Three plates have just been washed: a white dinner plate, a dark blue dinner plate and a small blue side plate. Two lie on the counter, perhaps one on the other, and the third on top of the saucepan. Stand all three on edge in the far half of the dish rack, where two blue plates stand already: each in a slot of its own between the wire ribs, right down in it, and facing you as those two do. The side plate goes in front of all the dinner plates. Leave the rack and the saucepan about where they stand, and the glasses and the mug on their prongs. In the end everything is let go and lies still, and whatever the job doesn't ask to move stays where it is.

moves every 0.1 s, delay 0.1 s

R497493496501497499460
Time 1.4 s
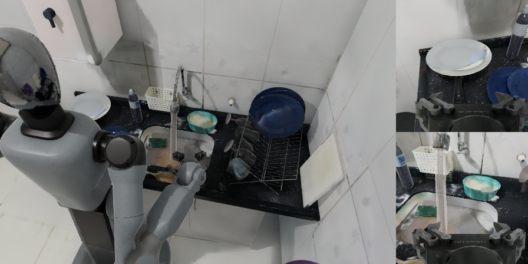C550 R494755445495557582600501506103e457714304 L326757481535560572590500456102e297705335

R495485492503493499460
R492473486504488498460e513469483
R490465481505485497460e515464482
R486456480505480496464
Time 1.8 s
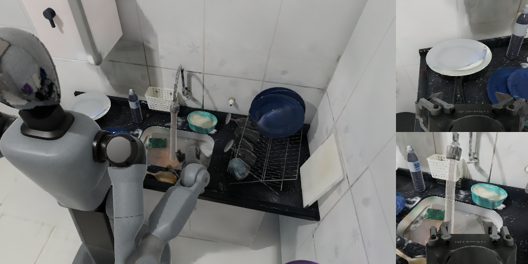C550 R490747442485552584598499518056e460708300 L326757481535560572590500456102e297705335

R484449483505477497477
R484448493503477499490
R482449502502477502500
R477453515501477506500
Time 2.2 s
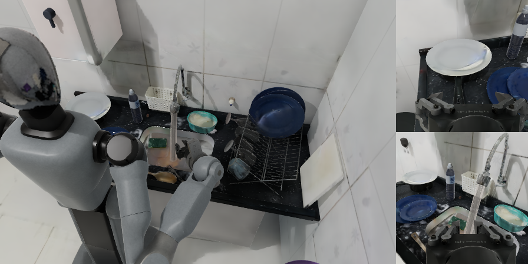C550 R481726436458547577587498549027e473699300 L326757481535560572590500456102e297705335

R476458525500478509500
R469466534499482514500e579484544
R465473539498486518500e571479548
R462486538495491521500
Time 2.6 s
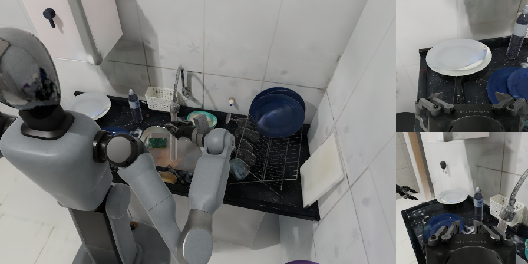C550 R469709447430536562569511571027e502696314 L326757481535560572590500456102e297705335

R462492538494496522500
R460499535492501522500
R461503531491504521500
R459508527489506520500
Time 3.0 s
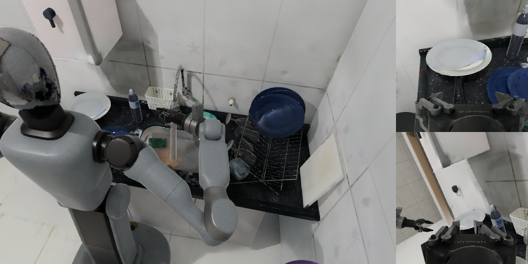C550 R454705463421516559560539570027e519690330 L326757481535560572590500456102e297705335

R459511526487506519500e527475536
R458515523485506518500e534459550
R458522521483506515500
R455530520482505514500
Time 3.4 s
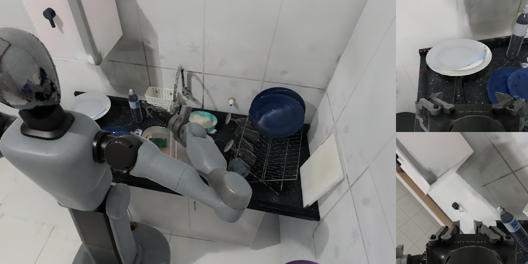C550 R439709475425506566552566554027e528685345 L326757481535560572590500456102e297705335

R452532527481507516500e470603515
R443531528482505518500e456613520
R446529528484504516500
R454536528484503512500
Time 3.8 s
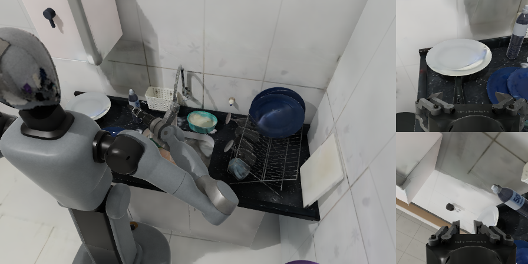C550 R420723485429510570541587528027e519712354 L326757481535560572590500456102e297705335

R454540527485501510500
R455543528485500508500
R456544528486500506500
R457544528487499505500e458533534
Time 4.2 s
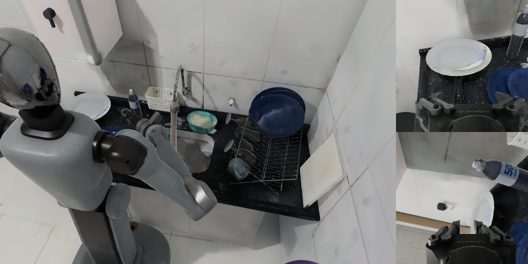C550 R402740496429517569530595507027e503734367 L326757481535560572590500456102e297705335

R457545527487498505500e459527535
R462542526488498504500
R465540524490497502500
R473533520492498501500
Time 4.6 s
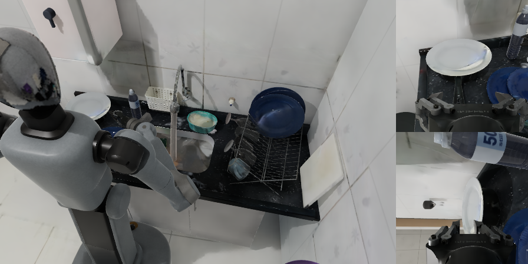C550 R386757506426524563524597491027e488744380 L326757481535560572590500456102e297705335

R478527516493498501500
R484519511495498501500
R489513508497499500500e499498517
R495506504e504497511
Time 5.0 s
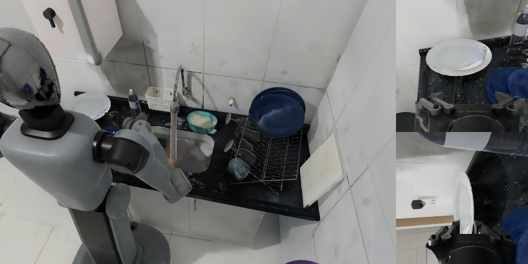C550 R377767511424528559523596483027e481746389 L326757481535560572590500456102e297705335

R499502501
R502501500
hold
hold
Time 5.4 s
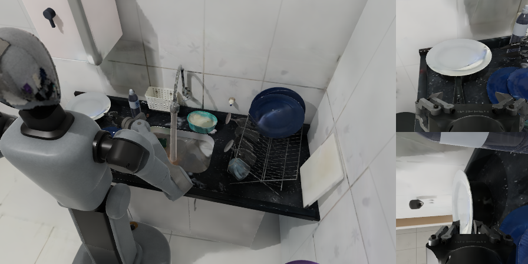C550 R376768512424529558523596483027e481746391 L326757481535560572590500456102e297705335

hold
hold
R492508506
R484516512
R478515515
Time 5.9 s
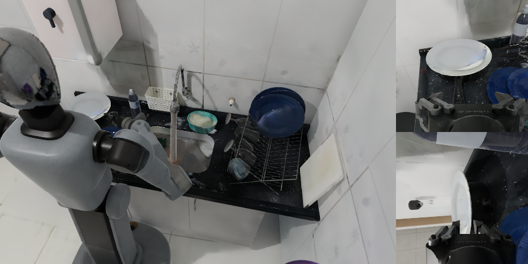C550 R375770513424529559523596483027e480746393 L326757481535560572590500456102e297705335

R478510516
R479504516e491497524
R480502515e494495524
R488501508
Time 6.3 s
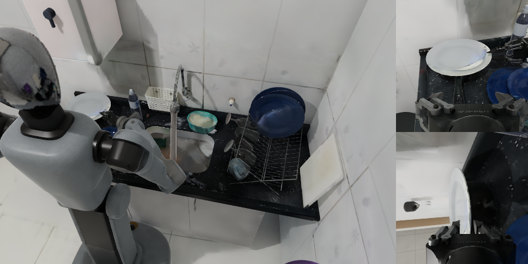C550 R367773519424529559523596483027e475746400 L326757481535560572590500456102e297705335

R494500502
hold
hold
R499499501499500501474
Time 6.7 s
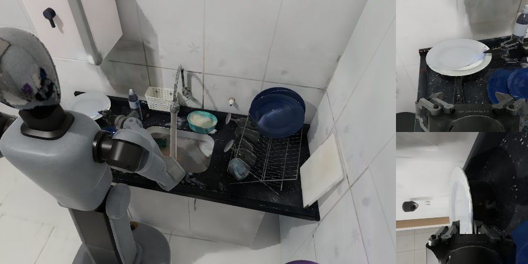C550 R365773521424529559523596483027e474745403 L326757481535560572590500456102e297705335

R499499501499500501474
R499498501500500500483
R499498500500500500495
hold
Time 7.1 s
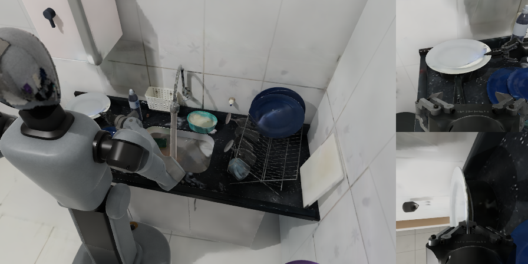C550 R365773521424529558523596482005e474745403 L326757481535560572590500456102e297705335

hold
R500499500
R500497500
R500492500501500501496
R500488500502500502496e509496504
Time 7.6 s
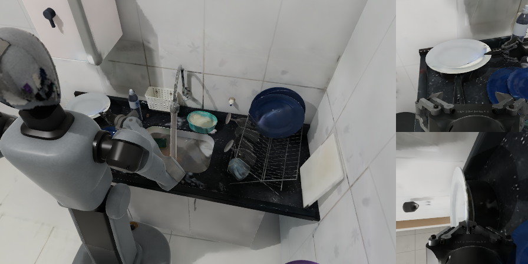C550 R365772521424529558523596482005e474745403 L326757481535560572590500456102e297705335

R501486500e511495504
R501482500502500502497
R499476501502500502497
R498473501502500502497
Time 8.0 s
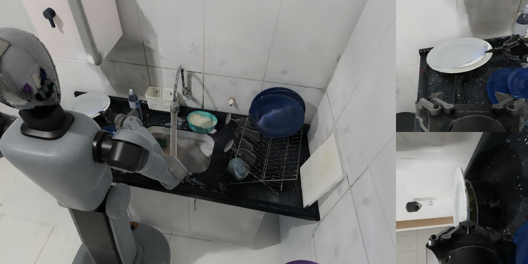C550 R365770520424528559522596482004e476744404 L326757481535560572590500456102e297705335

R499478502
R500484503502500502497e506496505
R501490503e505496505
R500491502
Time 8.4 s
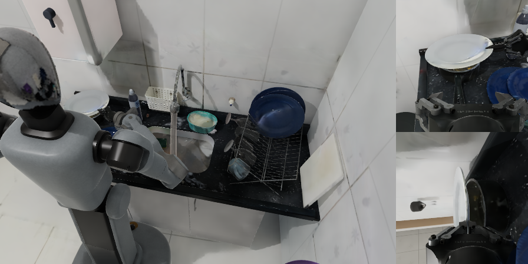C550 R365766520424528559521596483004e477744404 L326757481535560572590500456102e297705335

R499491502
R499491502
R499493501
R499494501
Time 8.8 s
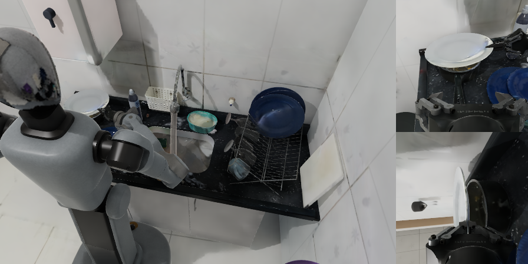C550 R365765521424527559521596483004e478743405 L326757481535560572590500456102e297705335

R500496501
hold
hold
hold
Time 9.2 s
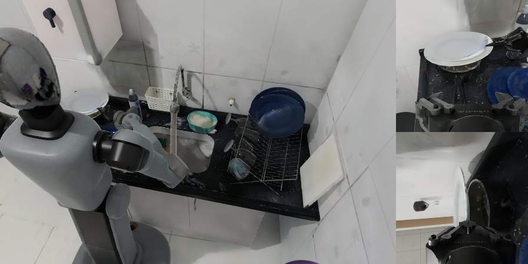C550 R365763521423526559520597484004e479743404 L326757481535560572590500456102e297705335

hold
R507499493501499500497
R513498485
R524497472502497499497
R530495462503496499497
R539493454504496499497
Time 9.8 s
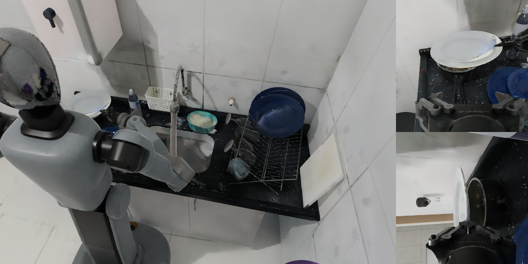C550 R372762513422524557521597487004e486741398 L326757481535560572590500456102e297705335

R543492448505496498497
R546491446504495497497
R546490447504495497497
R548489449504495496497e543461454
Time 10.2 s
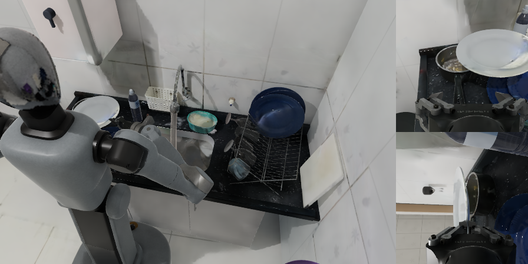C550 R390758494419523554524597495004e505732381 L326757481535560572590500456102e297705335

R549491449503495495497
R551490452502496494497
R552490454502496493497
R553488455502495492497
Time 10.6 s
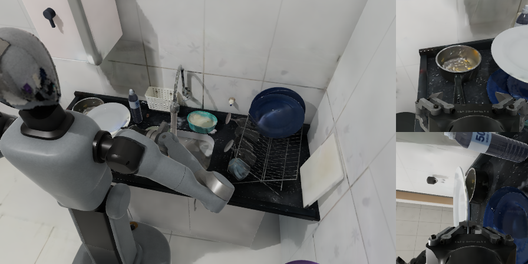C550 R410752474417525550530595502004e522712365 L326757481535560572590500456102e297705335

R555489457501495491497
R557488459500494489497
R558488462500494487497
R559485465500493485497
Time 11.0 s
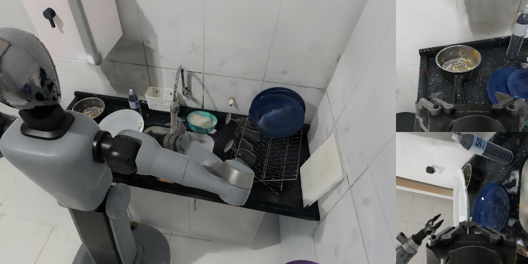C550 R432745458417533544541591508004e532677356 L326757481535560572590500456102e297705335

R560485466499492484497
R562482470499492483497
R565479473499493482497e468403510
R567475478500493479497e459410509
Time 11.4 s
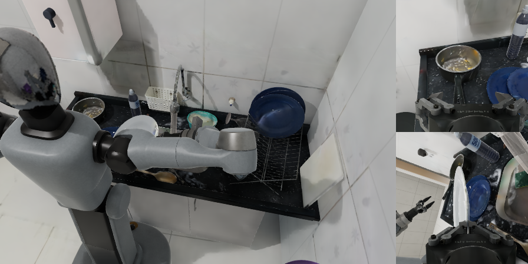C550 R455736444420550534556581514004e528636357 L326757481535560572590500456102e297705335

R567474480500492477497
R566469487501491477497
R567466491502491476497
R566461499503491475497e453456500
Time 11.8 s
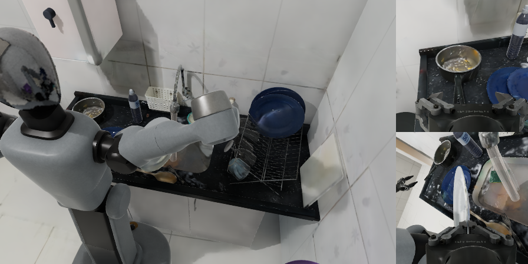C550 R479724436434571524575562525004e512608357 L326757481535560572590500456102e297705335

R565458503503491474497e454460504
R565458508503491474497
R564456511503491474497
R563454517503490474497
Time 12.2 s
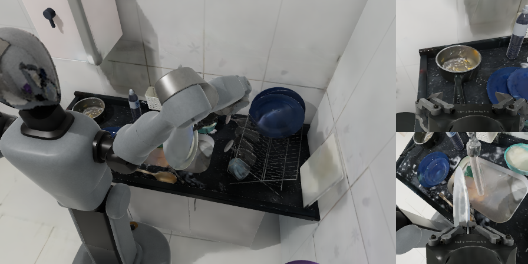C550 R502708435457589518586533539004e496594357 L326757481535560572590500456102e297705335

R562453520503490474497
R562455524502490475497
R563456526501489475497
R566459529500488475497
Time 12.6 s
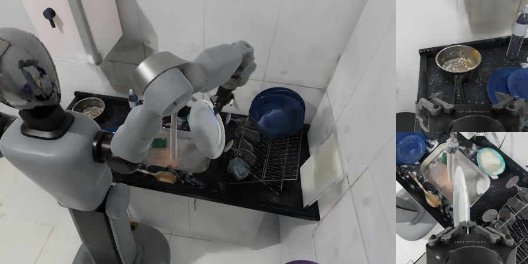C550 R523691442486598515584504555004e487588362 L326757481535560572590500456102e297705335

R567461531499487476497
R568472534497486478497
R570480536495485479497
R570496538493484482497e522512550
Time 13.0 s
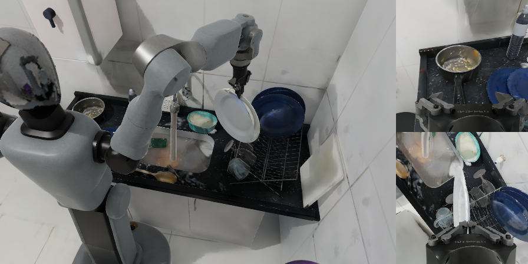C550 R547680453513599510568484572004e487587375 L326757481535560572590500456102e297705335

R569506540492484484497e526519552
R562522540492484488497
R557530539491484490497
R548535535492485492497
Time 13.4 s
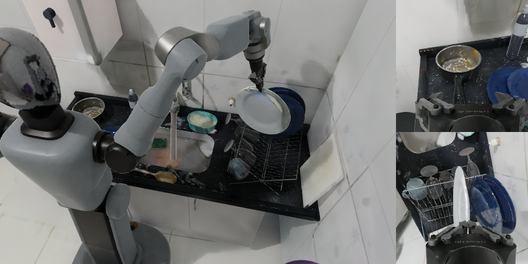C550 R571686468528596503544484588004e495594396 L326757481535560572590500456102e297705335

R542535531493487493497
R534528525494490495497
R529522521496492496497e515528526
R523512516498494496497e511520515
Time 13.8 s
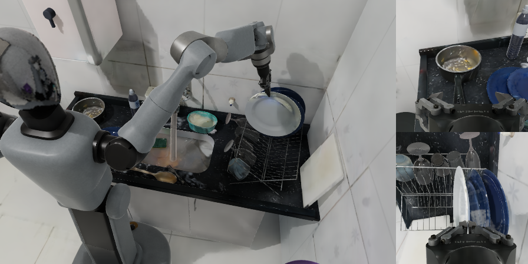C550 R583702478533594497527493596004e502606412 L326757481535560572590500456102e297705335

R518507513500496496497
R513500509501498497497
R510496505
R509493503
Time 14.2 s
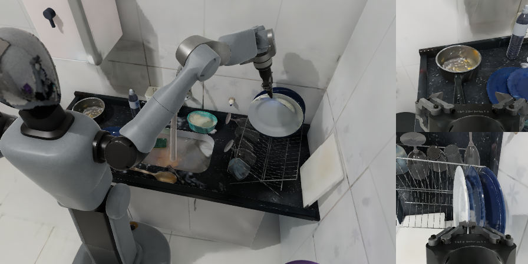C550 R586706481535594497522495598004e505611416 L326757481535560572590500456102e297705335

R508494503
R508494503
R506495502
R504497501
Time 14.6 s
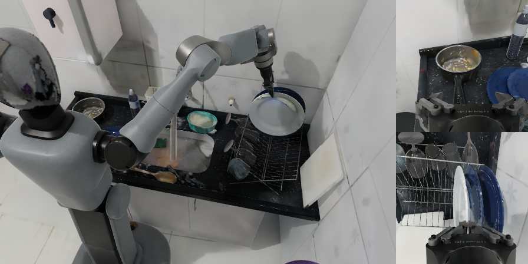C550 R587705481535593498521494597004e505611416 L326757481535560572590500456102e297705335

R502498501
hold
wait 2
R500506501500501499497
R500512500500502499497
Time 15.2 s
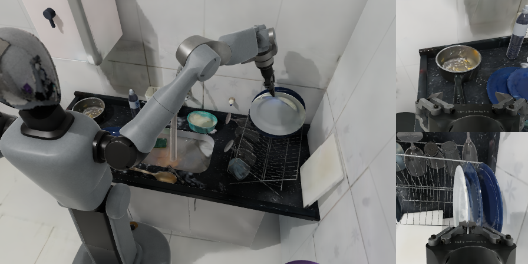C550 R588705482537593498522493597004e505611416 L326757481535560572590500456102e297705335

R497519498
R497521497
R499520501497500502497
R502519504495500503497
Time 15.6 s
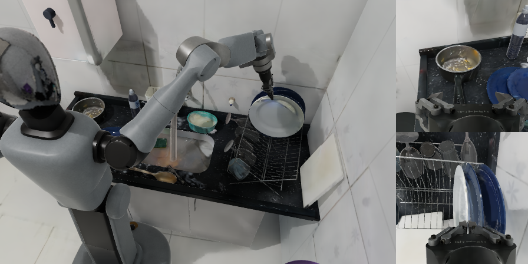C550 R588711482537593497523494597004e505613419 L326757481535560572590500456102e297705335

R502515507496500502497
R503510506496501501497
R501505503
R500502503
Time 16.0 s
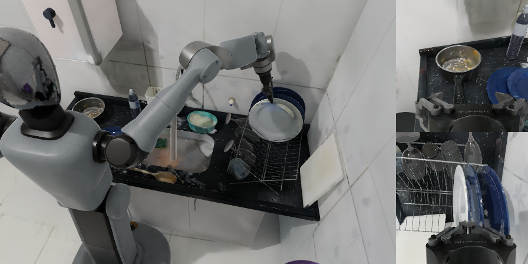C550 R589716483535593491524501597004e506620424 L326757481535560572590500456102e297705335

R498501501
R498501501
R498501501
R498501501
R498501501
R498501501
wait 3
R499501500501499500523
R499501500501499500523
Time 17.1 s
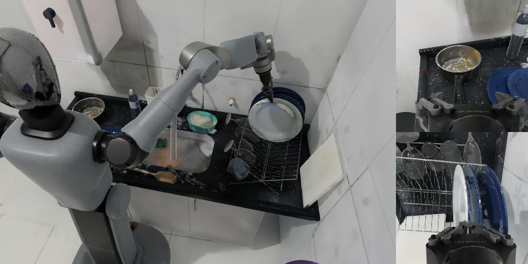C550 R589716484535593491524500597005e506621425 L326757481535560572590500456102e297705335

R500501497499500500518
R501502497499501500506
R501501499
hold
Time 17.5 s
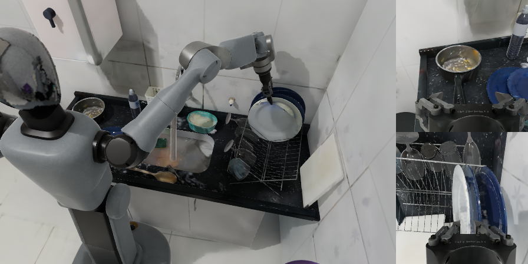C550 R589716484535593491524500597025e506620425 L326757481535560572590500456102e297705335

hold
R499497500
R498493500
R493482501
R489473502
R481474502501501502500
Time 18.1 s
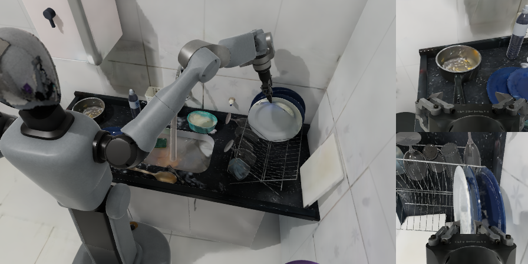C550 R587712484535593491524500597025e505618424 L326757481535560572590500456102e297705335

R473481500501502504500
R461495496502504507500
R453505495503506509500
R445519489501509512500
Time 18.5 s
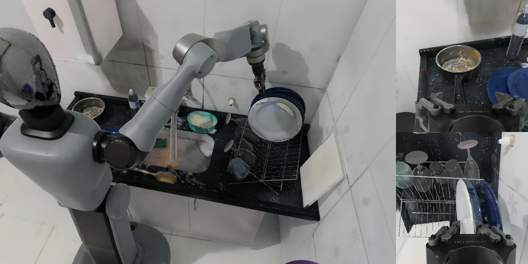C550 R575706484528596492529499596025e503611420 L326757481535560572590500456102e297705335

R441526487501510513500
R439531485500511514500
R439532485500512515500
R439532485499513516500
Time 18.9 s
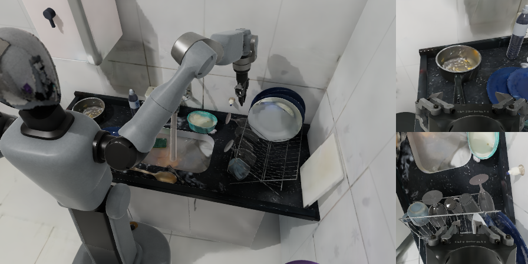C550 R551717479509599491544504590025e503608414 L326757481535560572590500456102e297705335

R440530486498514517500e515507488
R440529486497515517500e517511491
R438530487496515518500
R439530487495515518500
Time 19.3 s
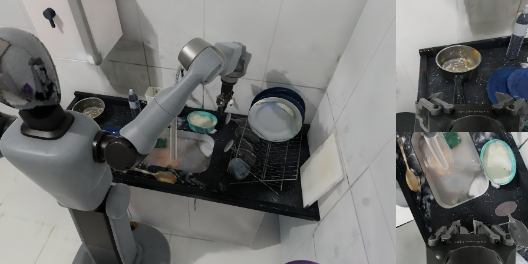C550 R527728474483598490559519578025e508611411 L326757481535560572590500456102e297705335

R441529488494516518500
R444528488493516518500
R445527489493516517500e520524497
R446527490493516517500e519526497
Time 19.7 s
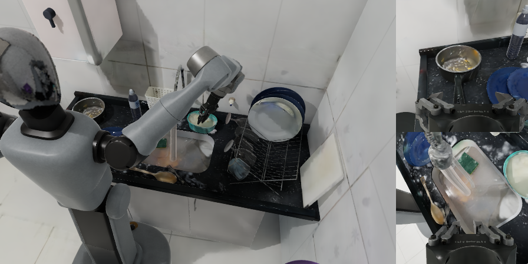C550 R503739470457590489569541560025e513617411 L326757481535560572590500456102e297705335

R445526491493516518500
R446527492492517517500
R446527492492517517500
R445527493492517517500
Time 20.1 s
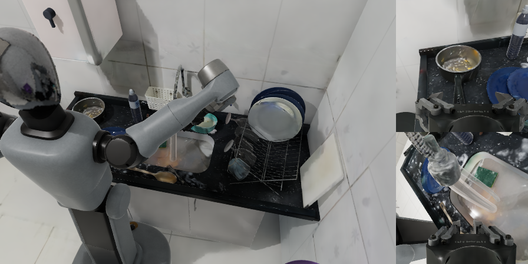C550 R481750468434575495569562538025e520628411 L326757481535560572590500456102e297705335

R445528493492517516500e508529510
R443529494492517516500e506531512
R442531495492517515500
R441532496493517515500
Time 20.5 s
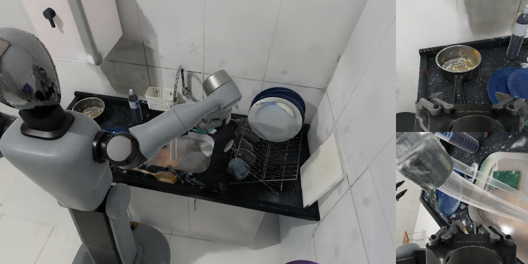C550 R458761467419559508559579514025e524641414 L326757481535560572590500456102e297705335

R440532496494518515500
R445531495495516514500
R450529493495514512500
R460524496496512509500e497541509
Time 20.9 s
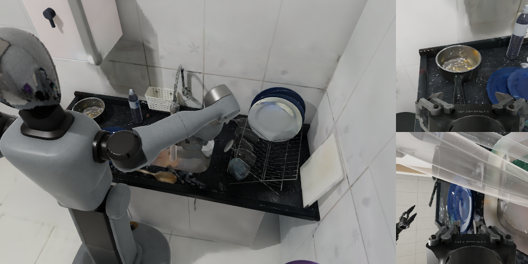C550 R436773468413543525543590495025e525659419 L326757481535560572590500456102e297705335

R465519495497510508500e495535509
R477514497499507505500
R483510496499504504500
R493504500
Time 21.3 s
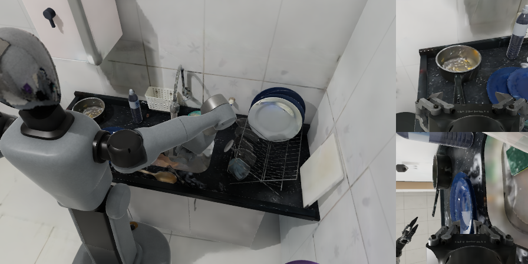C550 R424780467414536535534593487025e524671422 L326757481535560572590500456102e297705335

R498502500e496500507
Re496497506
hold
hold
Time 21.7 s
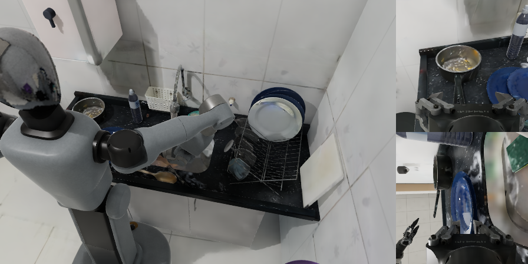C550 R422781466414535536532594486026e522673424 L326757481535560572590500456102e297705335

hold
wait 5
R491508503
R482516506
R476515506
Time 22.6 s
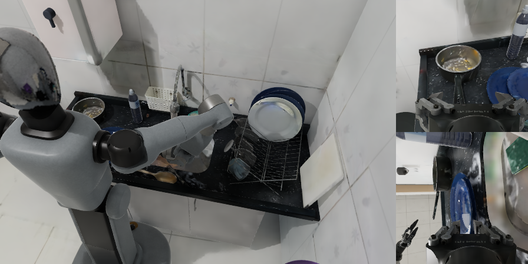C550 R421783468414535537532594487026e521674426 L326757481535560572590500456102e297705335

R477511507e483511520
R480506507e485506518
R483505504
R492503502
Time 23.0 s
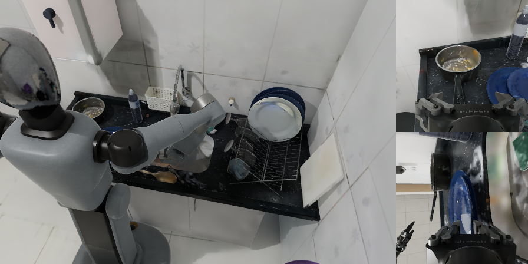C550 R412786471414535537532594487026e515679432 L326757481535560572590500456102e297705335

R497501500
hold
hold
R499501500500500500474
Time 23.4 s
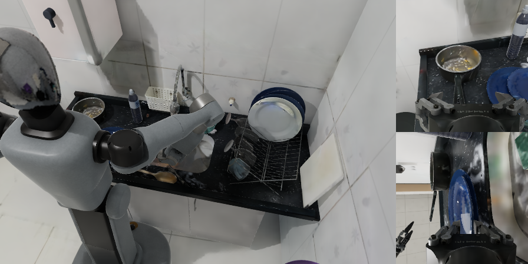C550 R411787471414535536532594487026e514679433 L326757481535560572590500456102e297705335

R499501500500500500474
R499500500500500500484
hold
R499498500
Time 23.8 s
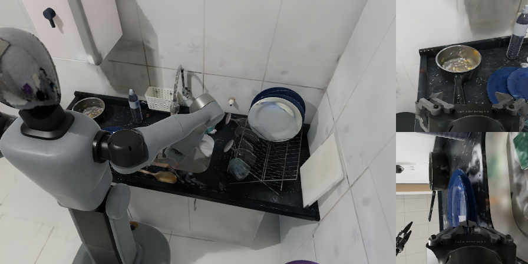C550 R411787471414536536533593486003e514680433 L326757481535560572590500456102e297705335

R499498500
R499497500
R499495501501500501497
R500491501502500504497
R501487500502500506497
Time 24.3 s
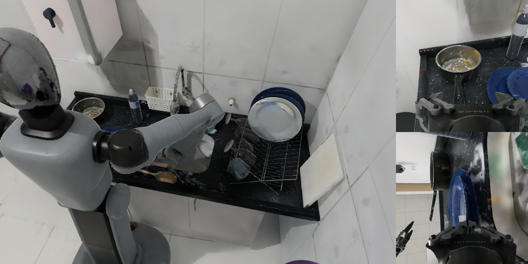C550 R410786471413534537531594487003e514680433 L326757481535560572590500456102e297705335

R502487500502500506497
R502486500502500505497e500497501
R501485500e500491502
R501485499
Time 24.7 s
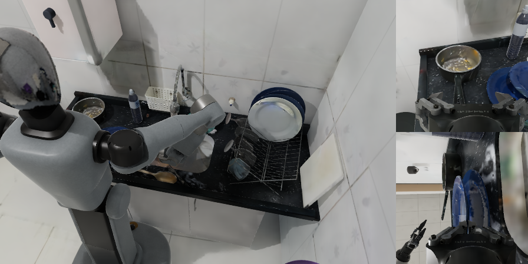C550 R411780471411526537524597490003e515679432 L326757481535560572590500456102e297705335

R500489499
R502497500
hold
hold
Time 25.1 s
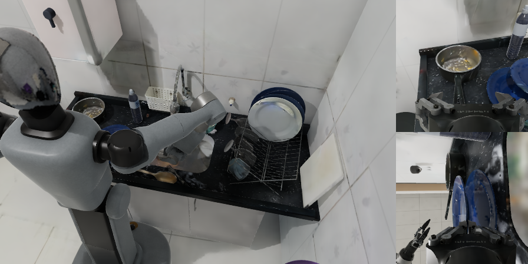C550 R411776471411526537524597490003e516676432 L326757481535560572590500456102e297705335

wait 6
R508496497501498498497
R516492495502496496497
R529484492503493493497
R538479488504491491497
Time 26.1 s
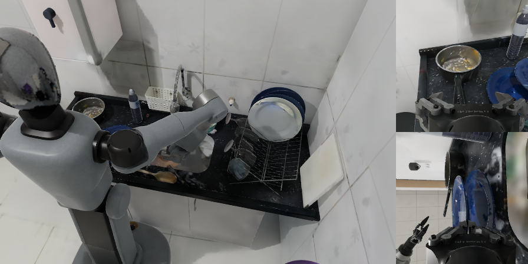C550 R414775470410528535527596492003e517673431 L326757481535560572590500456102e297705335

R549474487506490488497
R555471485507488486497
R557468486507487486497
R557467487507486485497e509449458
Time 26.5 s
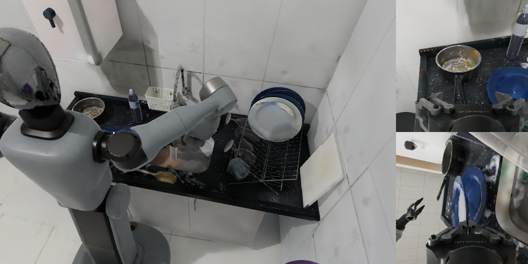C550 R435764462412542520544589506003e522649421 L326757481535560572590500456102e297705335

R557466489508485484497e505452456
R556463493508485484497
R554462494507485483497
R555463494507485482497
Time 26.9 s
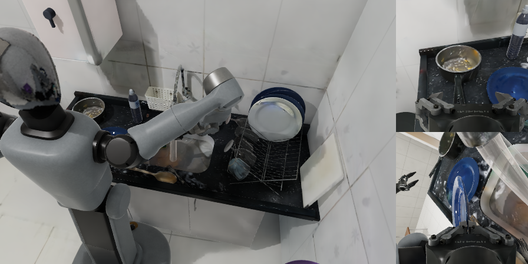C550 R458751455420560505559576527003e523629406 L326757481535560572590500456102e297705335

R554462494507485482497e482457473
R554461496506485481497e480460474
R554459498506486481497
R554458500507486481497
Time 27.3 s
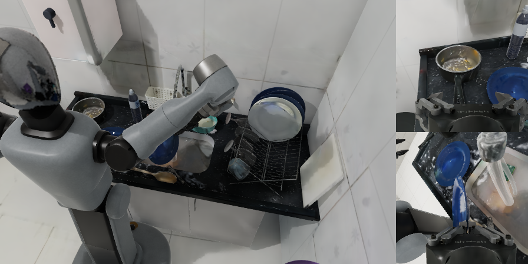C550 R479736451439579494568556547003e515612396 L326757481535560572590500456102e297705335

R555457501506487480497
R555457503506488480497
R555457505506488480497
R555457505506488481497
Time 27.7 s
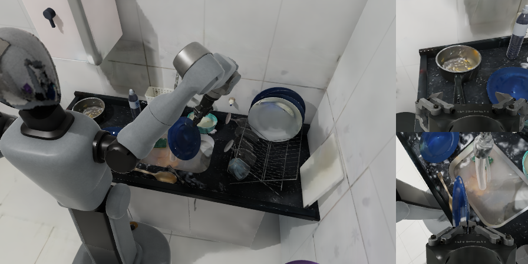C550 R501720451464593491569533564003e504599389 L326757481535560572590500456102e297705335

R556457507505488481497
R557457507504489481497
R558458508504488481497e487491492
R559460508503488482497e491494493
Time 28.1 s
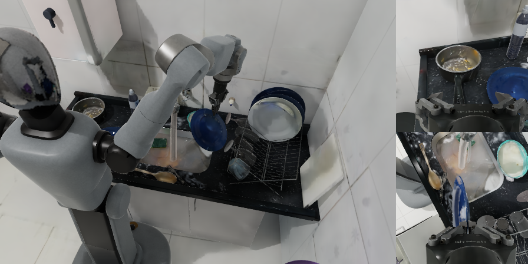C550 R523703452491599493562511578003e496592385 L326757481535560572590500456102e297705335

R559466510502488483497
R563470510502488483497
R566486510501488484497
R568499510500488485497
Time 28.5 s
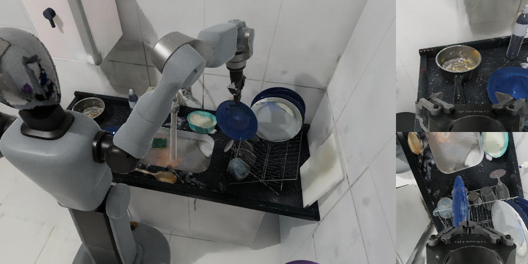C550 R548691455516599496547496588003e494591385 L326757481535560572590500456102e297705335

R561521509499489489497
R557533508499490491497
R545540506499492493497
R538540506499493494497
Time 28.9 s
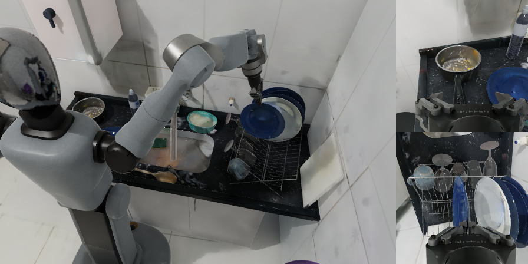C550 R572700459532595499530491595003e500596391 L326757481535560572590500456102e297705335

R530534505500494496497e521520509
R525529503500496497497e520518505
R517518505501497497497
R512511505500497497497
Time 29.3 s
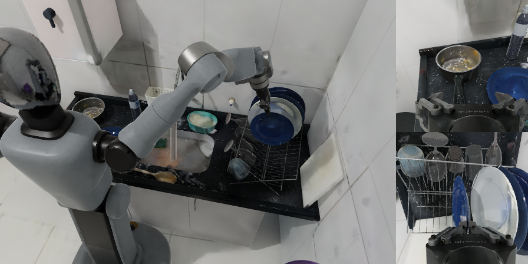C550 R582714461536593501522490597003e508603395 L326757481535560572590500456102e297705335

R507504503
R504501501
R503497502
R503497502
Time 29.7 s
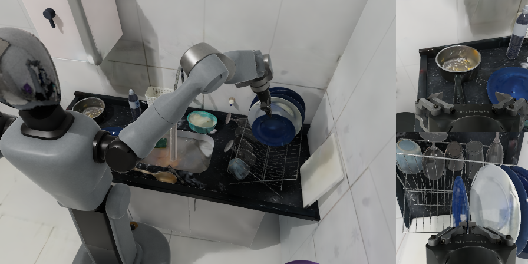C550 R584716461538593502521490597003e509604396 L326757481535560572590500456102e297705335

R503498502
R503498502
R502498501
hold
hold
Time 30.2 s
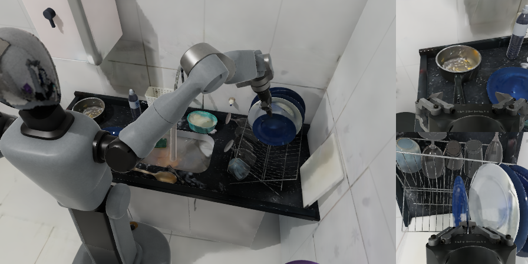C550 R585716462538592502520489597003e509605396 L326757481535560572590500456102e297705335

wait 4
R499508500
R499515501501500500497
R498521499
R498523496
R499521500497500502497
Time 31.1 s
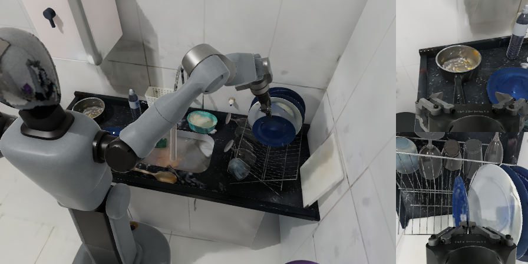C550 R585721462539592503520488597003e510606398 L326757481535560572590500456102e297705335

R500519504494500503497
R503514509493500503497
R505510511492500502497
R504504508496501501497
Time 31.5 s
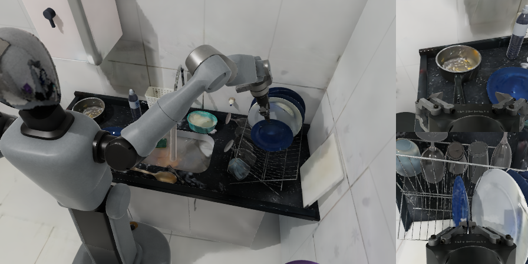C550 R585728464535593495520497598003e512611405 L326757481535560572590500456102e297705335

R502501504
hold
R499501499
R499501498
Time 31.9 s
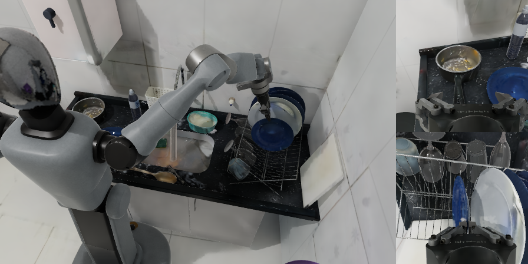C550 R586728466535593493520499598003e512613409 L326757481535560572590500456102e297705335

R499501498
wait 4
R500501499500500500523
R500500500500500500523
R500501500500500500519
R500501500500499500506
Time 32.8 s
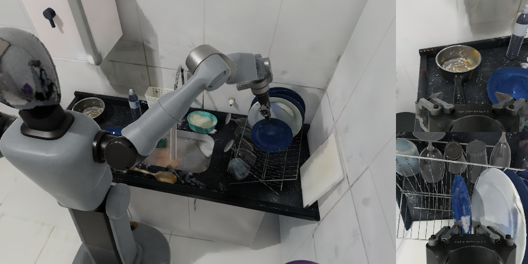C550 R586728465535593493521499598022e512613408 L326757481535560572590500456102e297705335

hold
hold
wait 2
R498497500
R497493500
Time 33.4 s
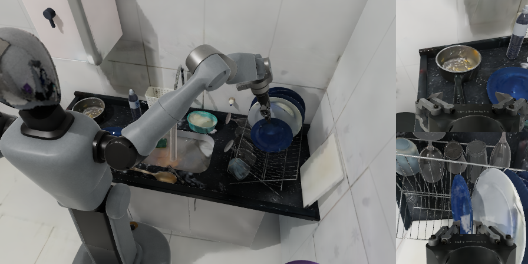C550 R586728466535593494520499598025e511613408 L326757481535560572590500456102e297705335

R493482501
R490472503
R482471503502502502500
R476475499504505504500
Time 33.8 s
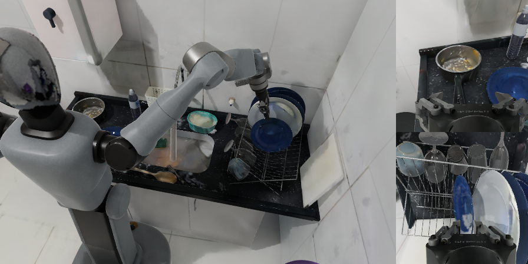C550 R582721465534594493521499598025e510609405 L326757481535560572590500456102e297705335

R468485492507508507500
R461491489509510510500
R455504483511513513500e511497450
R453511481512515515500e515504444
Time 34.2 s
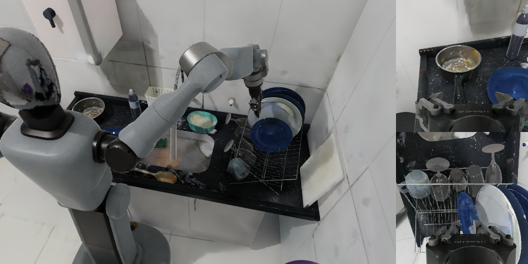C550 R569716462523597500534492594025e509604393 L326757481535560572590500456102e297705335

R449517480512515517500
R451517482511515517500
R451519483511515517500
R451520484510516517500
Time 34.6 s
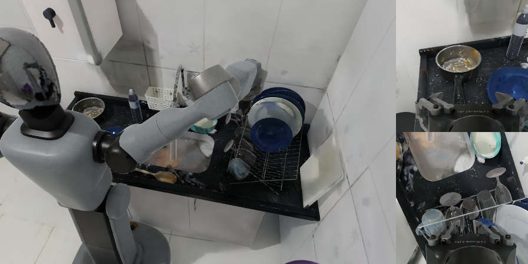C550 R549722454501599514557488582025e514607372 L326757481535560572590500456102e297705335

R449521485509515519500
R449521487508515519500e508524458
R450522489507515519500e507525463
R448523491507514520500
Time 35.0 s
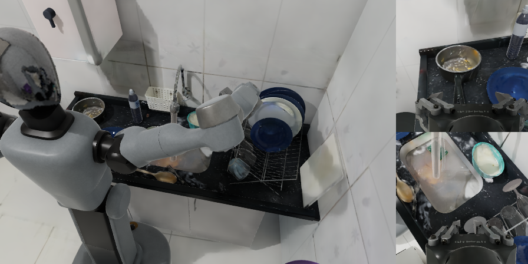C550 R529731449480594528576496565025e517615355 L326757481535560572590500456102e297705335

R449525492505514520500
R448526493504514520500
R446527496503513521500
R445528497502513522500
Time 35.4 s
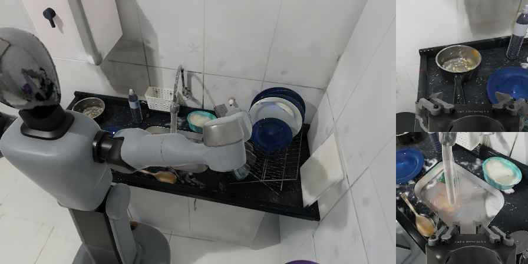C550 R508741446462583542586516548025e520623348 L326757481535560572590500456102e297705335

R443530501500512522500
R442531502498512522500
R440531506497511523500
R439533507495510523500
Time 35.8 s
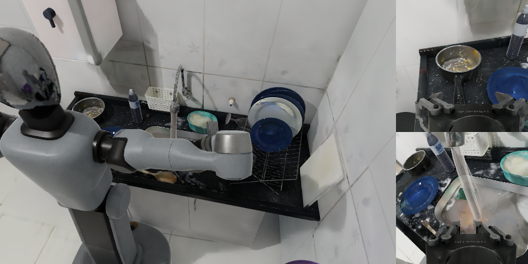C550 R485753448446568550584543532025e527636349 L326757481535560572590500456102e297705335

R439532510494509522500
R439532512492507521500
R440531514490506521500
R441530517490505520500
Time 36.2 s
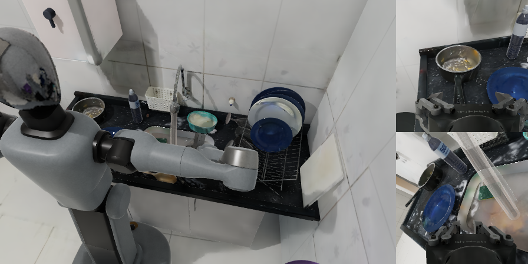C550 R460766452433554551569570516025e533661355 L326757481535560572590500456102e297705335

R442529519489503519500
R442528521488501518500
R448525522488500515500
R453523522488499514500e477567519
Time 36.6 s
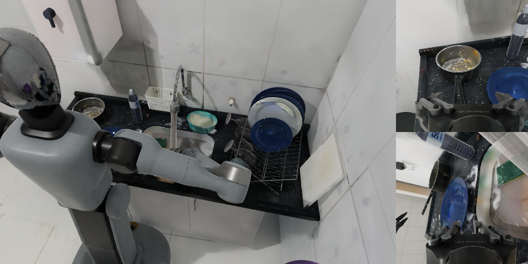C550 R435777459422543545548588500025e531691362 L326757481535560572590500456102e297705335

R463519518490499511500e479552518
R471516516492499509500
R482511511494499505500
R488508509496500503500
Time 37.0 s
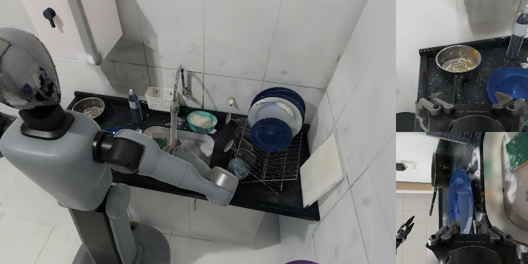C550 R420784464415536537535593489025e524710369 L326757481535560572590500456102e297705335

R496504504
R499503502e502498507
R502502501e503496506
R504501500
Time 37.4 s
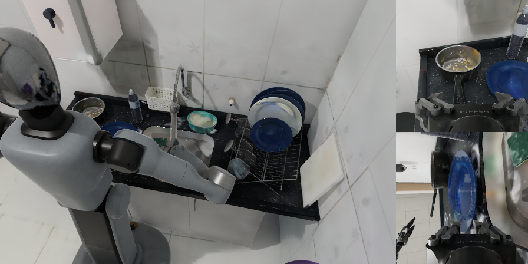C550 R417785466414535536532594487025e522713372 L326757481535560572590500456102e297705335

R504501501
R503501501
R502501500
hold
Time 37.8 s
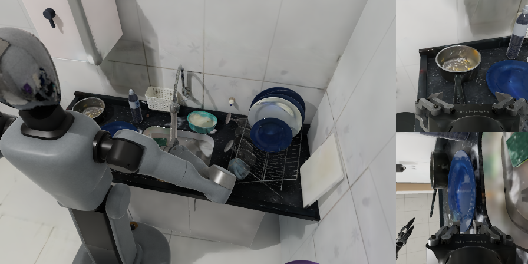C550 R417785466414536536533593487025e523713372 L326757481535560572590500456102e297705335

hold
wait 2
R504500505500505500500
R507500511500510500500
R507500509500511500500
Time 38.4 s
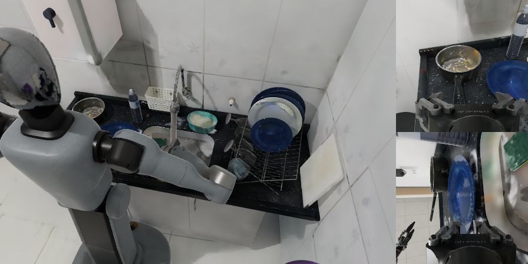C550 R419785468416536541532593485025e523713372 L326757481535560572590500456102e297705335

R507499509500511501500
R497509508500506500500
R486518508
R480516510
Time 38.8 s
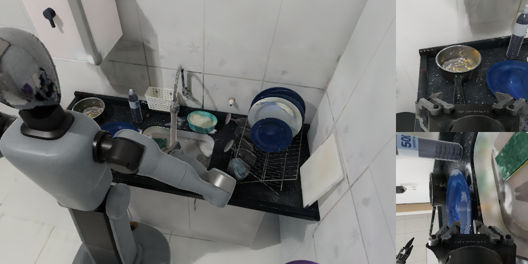C550 R420787472421536551530593481025e522714370 L326757481535560572590500456102e297705335

R481511512
R474507517
R467506520
R476502513
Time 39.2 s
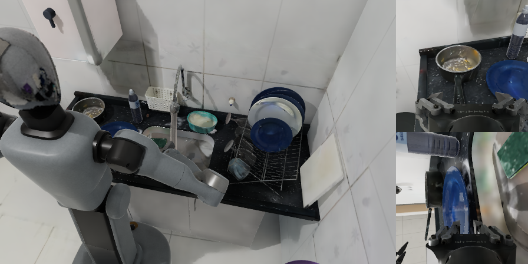C550 R411792478422536551530593481025e517721374 L326757481535560572590500456102e297705335

R492501505
hold
hold
R498499500
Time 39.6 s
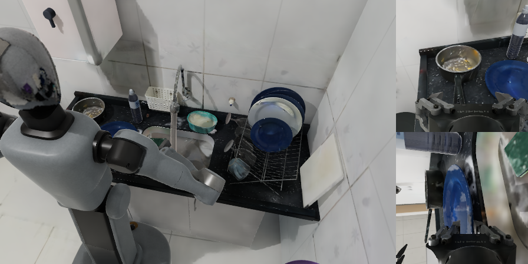C550 R408793480421536551530593481026e514725377 L326757481535560572590500456102e297705335

R498499500
R498499501
R498499501
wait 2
R500500500500500500474
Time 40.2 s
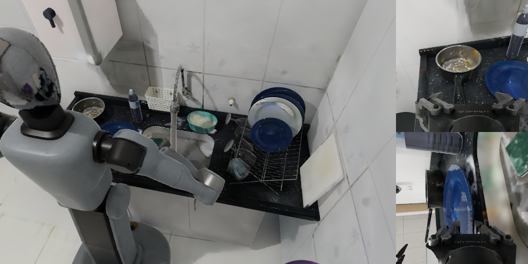C550 R407793480421536551530593481026e514725377 L326757481535560572590500456102e297705335

R500500500500500500474
R500499500500500501484
R501501499499500500493
R501502499499500500493
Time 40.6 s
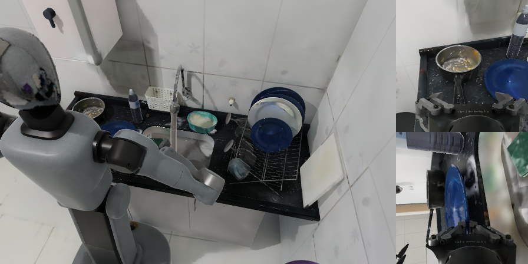C550 R407792480421535551529594481007e514725377 L326757481535560572590500456102e297705335

R501502499500500500493
R501500499
R501498499
R500493499502500503493
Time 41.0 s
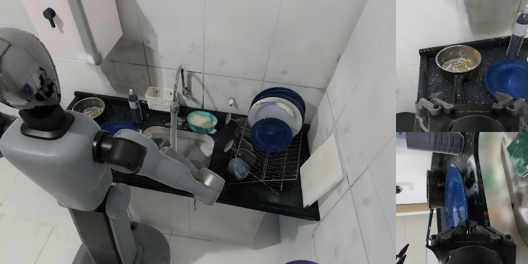C550 R407792480421535551529594481007e514725377 L326757481535560572590500456102e297705335

R500488499503500506493
R501487499503500506495
R502485500503500505500
R500478503503500504500
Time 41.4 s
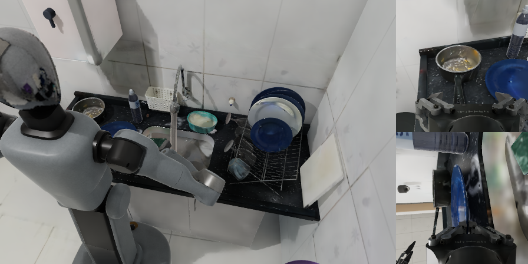C550 R407789479419529551524596484005e514724376 L326757481535560572590500456102e297705335

R499475503502500503500
R497477503502500503496
R496484503502500502496
R497489503
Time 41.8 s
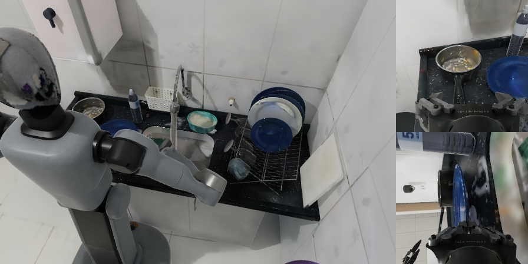C550 R408785479419528551523596485005e515723375 L326757481535560572590500456102e297705335

R497489503
R497489503501501503496
R497489503501501503496
R498491503
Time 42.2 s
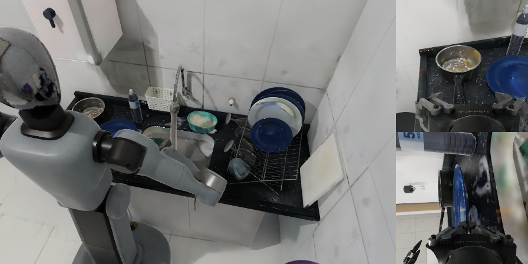C550 R408784479419527552523596485005e515723375 L326757481535560572590500456102e297705335

R499495502
R499497501
R499498501
hold
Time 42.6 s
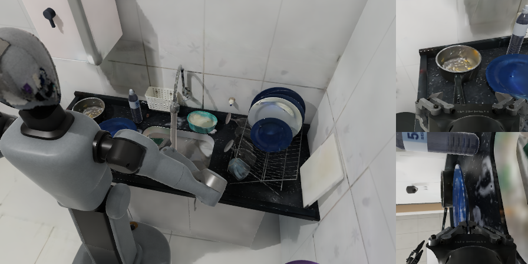C550 R407783480419526552521597486005e516722374 L326757481535560572590500456102e297705335

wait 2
R509498496500500499496
R517496491500501498496
R534495483500502496496
R544494477500502495496
R556491474499503494496
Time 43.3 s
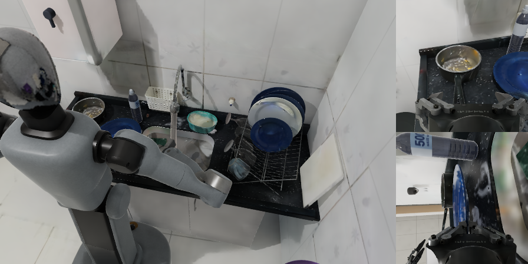C550 R416780475420528554524596486005e521715370 L326757481535560572590500456102e297705335

R563489473499504493496
R566488475499504491496
R567488478499504490496e517440477
R568486482499504490496e513439481
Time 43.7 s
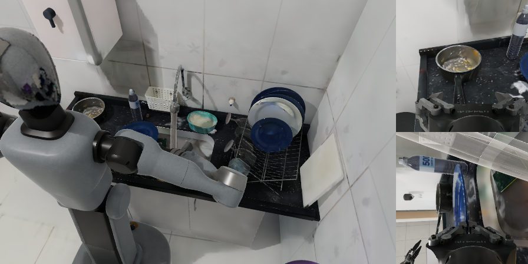C550 R441775466427536558533593484005e530693360 L326757481535560572590500456102e297705335

R569485484498504489496
R570484485498502488496
R569482484498501487496
R568479480497500486496
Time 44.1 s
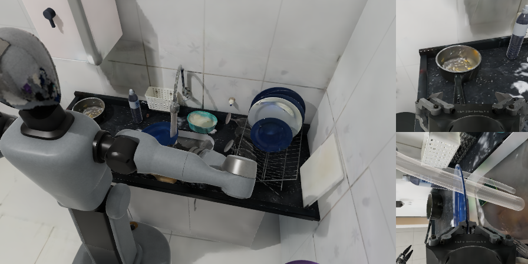C550 R468768460435546560545587481005e534667356 L326757481535560572590500456102e297705335

R566477476497498484496
R562473471496495483496
R560469470495494483496e478423511
R559464472495493481496e472425512
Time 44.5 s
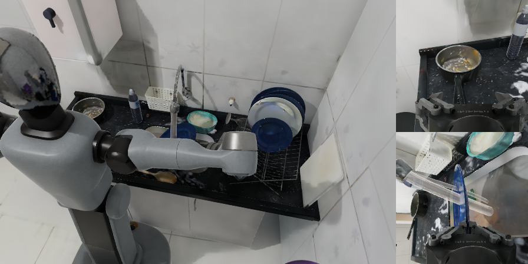C550 R492757451443561555562576481005e530639356 L326757481535560572590500456102e297705335

R559463472495492479496
R555456475496489479496
R551450479497486478496
R545445488498484478496
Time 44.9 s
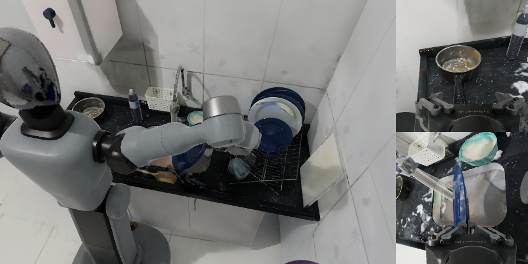C550 R512740440453577543582556489005e517613359 L326757481535560572590500456102e297705335

R539442495499484479496
R532441502499483479496e460462510
R530441506499482479496e460465513
R527442512498482480496
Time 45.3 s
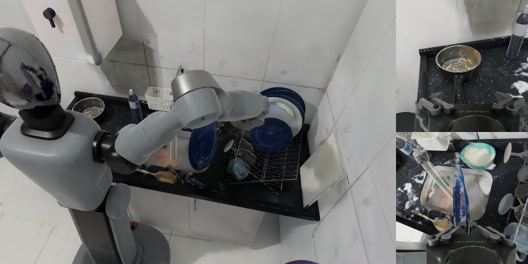C550 R523718437466588531594533511005e502597361 L326757481535560572590500456102e297705335

R526443516498482480496
R525445522499481479496
R525447524499482479496
R526453527498482479496
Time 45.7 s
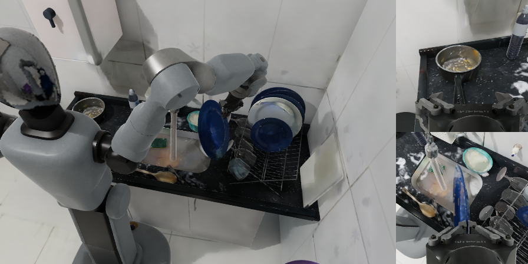C550 R529697443481596521592510538005e490589366 L326757481535560572590500456102e297705335

R528457529497482479496e485491520
R530463531496482479496e490494523
R531466533497483479496
R532471535496483480496
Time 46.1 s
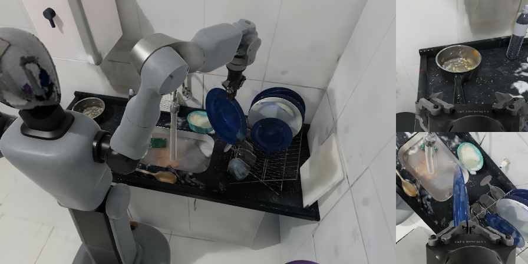C550 R537683453502599513578490561005e484585375 L326757481535560572590500456102e297705335

R534473536494483480496
R537476537492483480496
R538478538491482480496e500506539
R539481540490483482496e504511543
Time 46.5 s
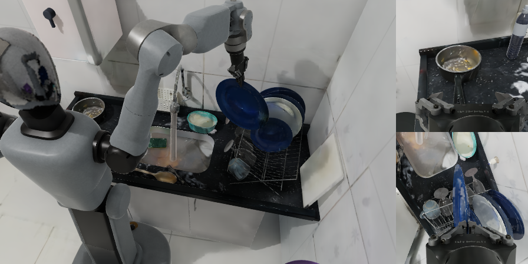C550 R549675466524597505555482581005e481585390 L326757481535560572590500456102e297705335

R538484543489484484496
R539487540488486484496
R536489538489488485497
R531491531491491487497
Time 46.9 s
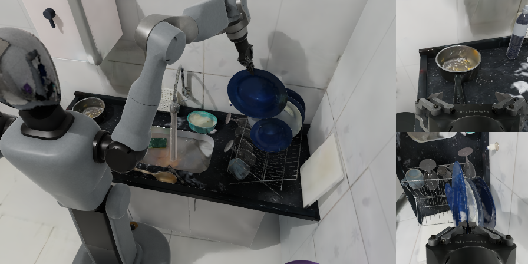C550 R562672479542590495532490594004e482591408 L326757481535560572590500456102e297705335

R526491527492493489497e505518530
R519491520494495492497e505514520
R513492517498496494497
R511491509500498495497
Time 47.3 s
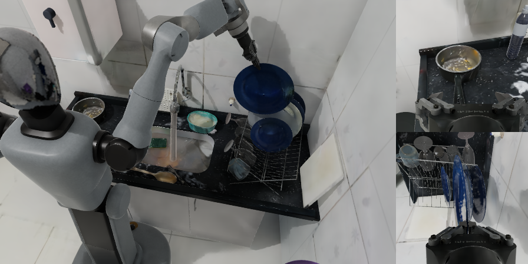C550 R569672487552585489523498597004e483597419 L326757481535560572590500456102e297705335

R507490507501499496497
R506490505501500497497
R506490505501500497497
R506491505502500497497
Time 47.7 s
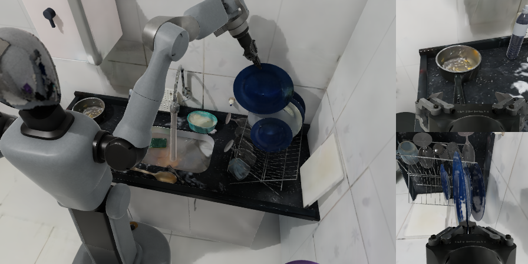C550 R570672488553584489522499598003e483598420 L326757481535560572590500456102e297705335

R505491505502499497497
R504492503
R503495501
R502498501
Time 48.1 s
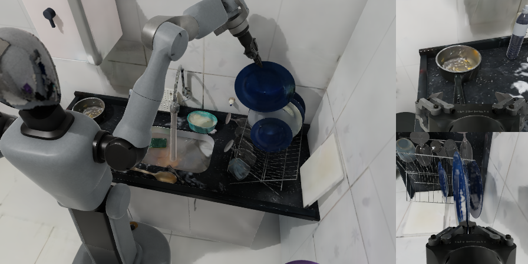C550 R571671489555583490522497598003e483598420 L326757481535560572590500456102e297705335

R501499501
hold
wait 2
R504503498500503501497
R507506495501506501497
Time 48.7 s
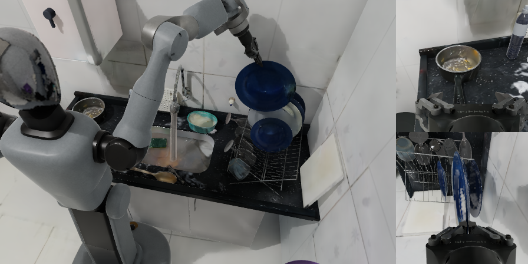C550 R571670489555583490522497598003e483598421 L326757481535560572590500456102e297705335

R515516492502505502497
R520523489501502504497
R527533485501501505497
R531539484501501506497
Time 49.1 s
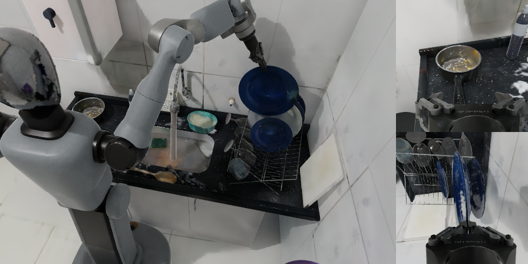C550 R577676487552585490526496596003e488601421 L326757481535560572590500456102e297705335

R530544481501502507497
R529545481502502506497
R524543483502501506497
R519541484501501506497
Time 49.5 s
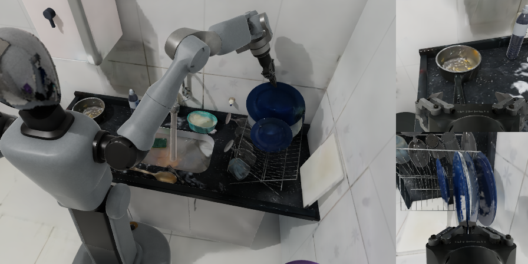C550 R589693480545589491528495596003e498607419 L326757481535560572590500456102e297705335

R512535488501501505497
R507530491501501505497e518513494
R502525495501500503497e513510495
R499524497
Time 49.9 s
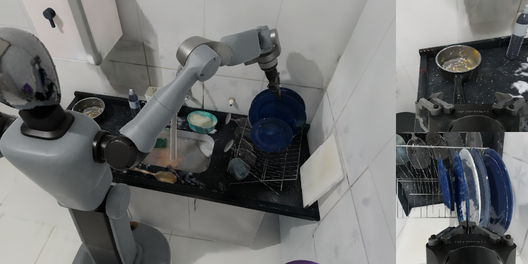C550 R594705476540591492529496596003e505613418 L326757481535560572590500456102e297705335

R497520499
R497519498499501502497
R499516500497501502497
R500514503497500502497
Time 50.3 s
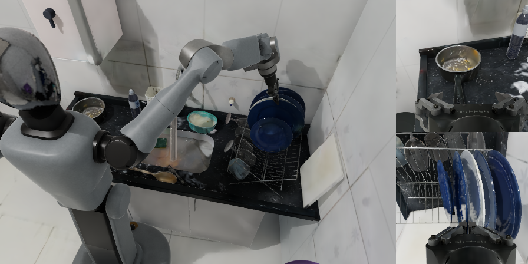C550 R594712475539592491529497596003e507615418 L326757481535560572590500456102e297705335

R500508504
R499503502
hold
R498502500
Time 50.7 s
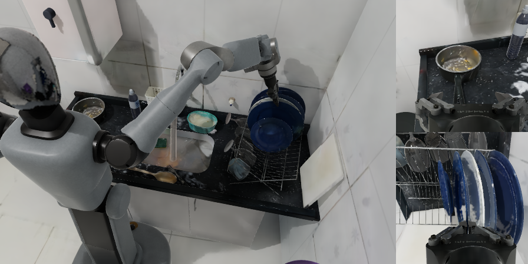C550 R594714476538592489529499596003e508618421 L326757481535560572590500456102e297705335

R499502500
R499502500
hold
hold
hold
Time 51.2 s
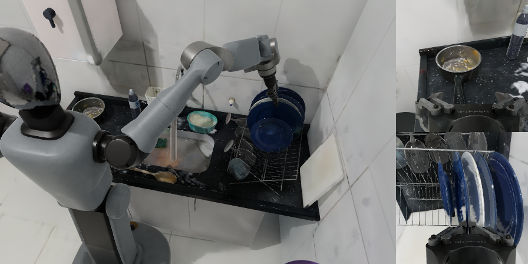C550 R594715476538592489529499596003e508618421 L326757481535560572590500456102e297705335

R500500500500500500523
R500500500500500500523
R500501500500500500519
R499502499499500500506
R499502499
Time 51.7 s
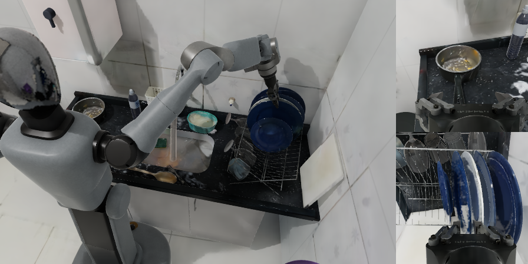C550 R594714476538592490529499596025e508618421 L326757481535560572590500456102e297705335

hold
hold
hold
R498497500
R497494500
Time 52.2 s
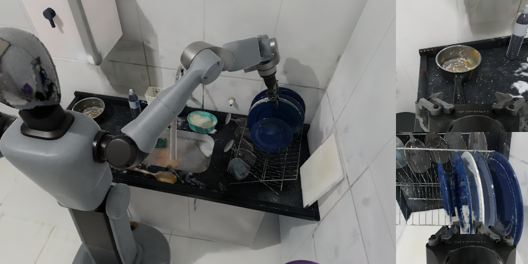C550 R594715476538592489529500596025e507618421 L326757481535560572590500456102e297705335

R494485502
R491478503
R487467505
R484460506
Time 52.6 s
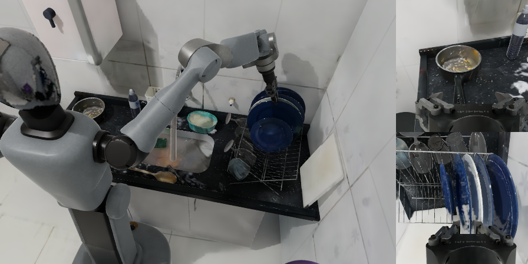C550 R591708477538592488529500596025e505615420 L326757481535560572590500456102e297705335

R483457507
R483459507
R487468506
R491477505
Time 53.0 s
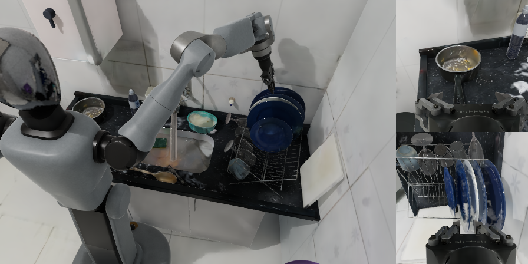C550 R584693478538592488529500596025e501609418 L326757481535560572590500456102e297705335

R496489502
R499496502
hold
hold
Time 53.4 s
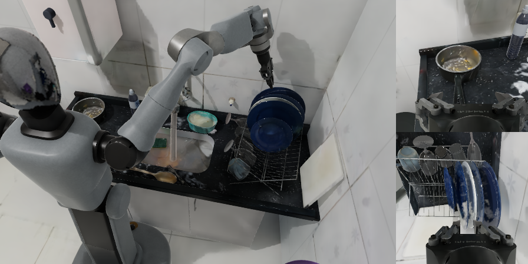C550 R583688479538592489529500596025e500607417 L326757481535560572590500456102e297705335

hold
hold
hold
hold
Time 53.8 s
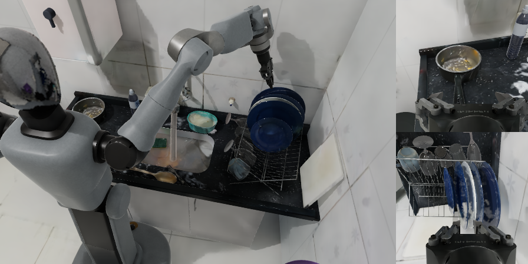C550 R583688479538592489529500596025e500607418 L326757481535560572590500456102e297705335

hold
hold
hold
hold
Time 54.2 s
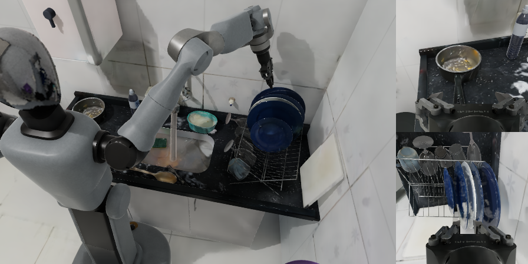C550 R583688479538592489529500596025e500607418 L326757481535560572590500456102e297705335

hold
hold
hold
hold
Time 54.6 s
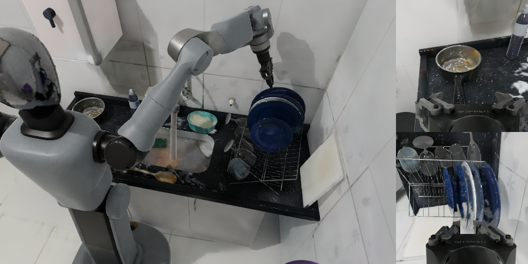C550 R583688479538592489529500596025e500607418 L326757481535560572590500456102e297705335

done
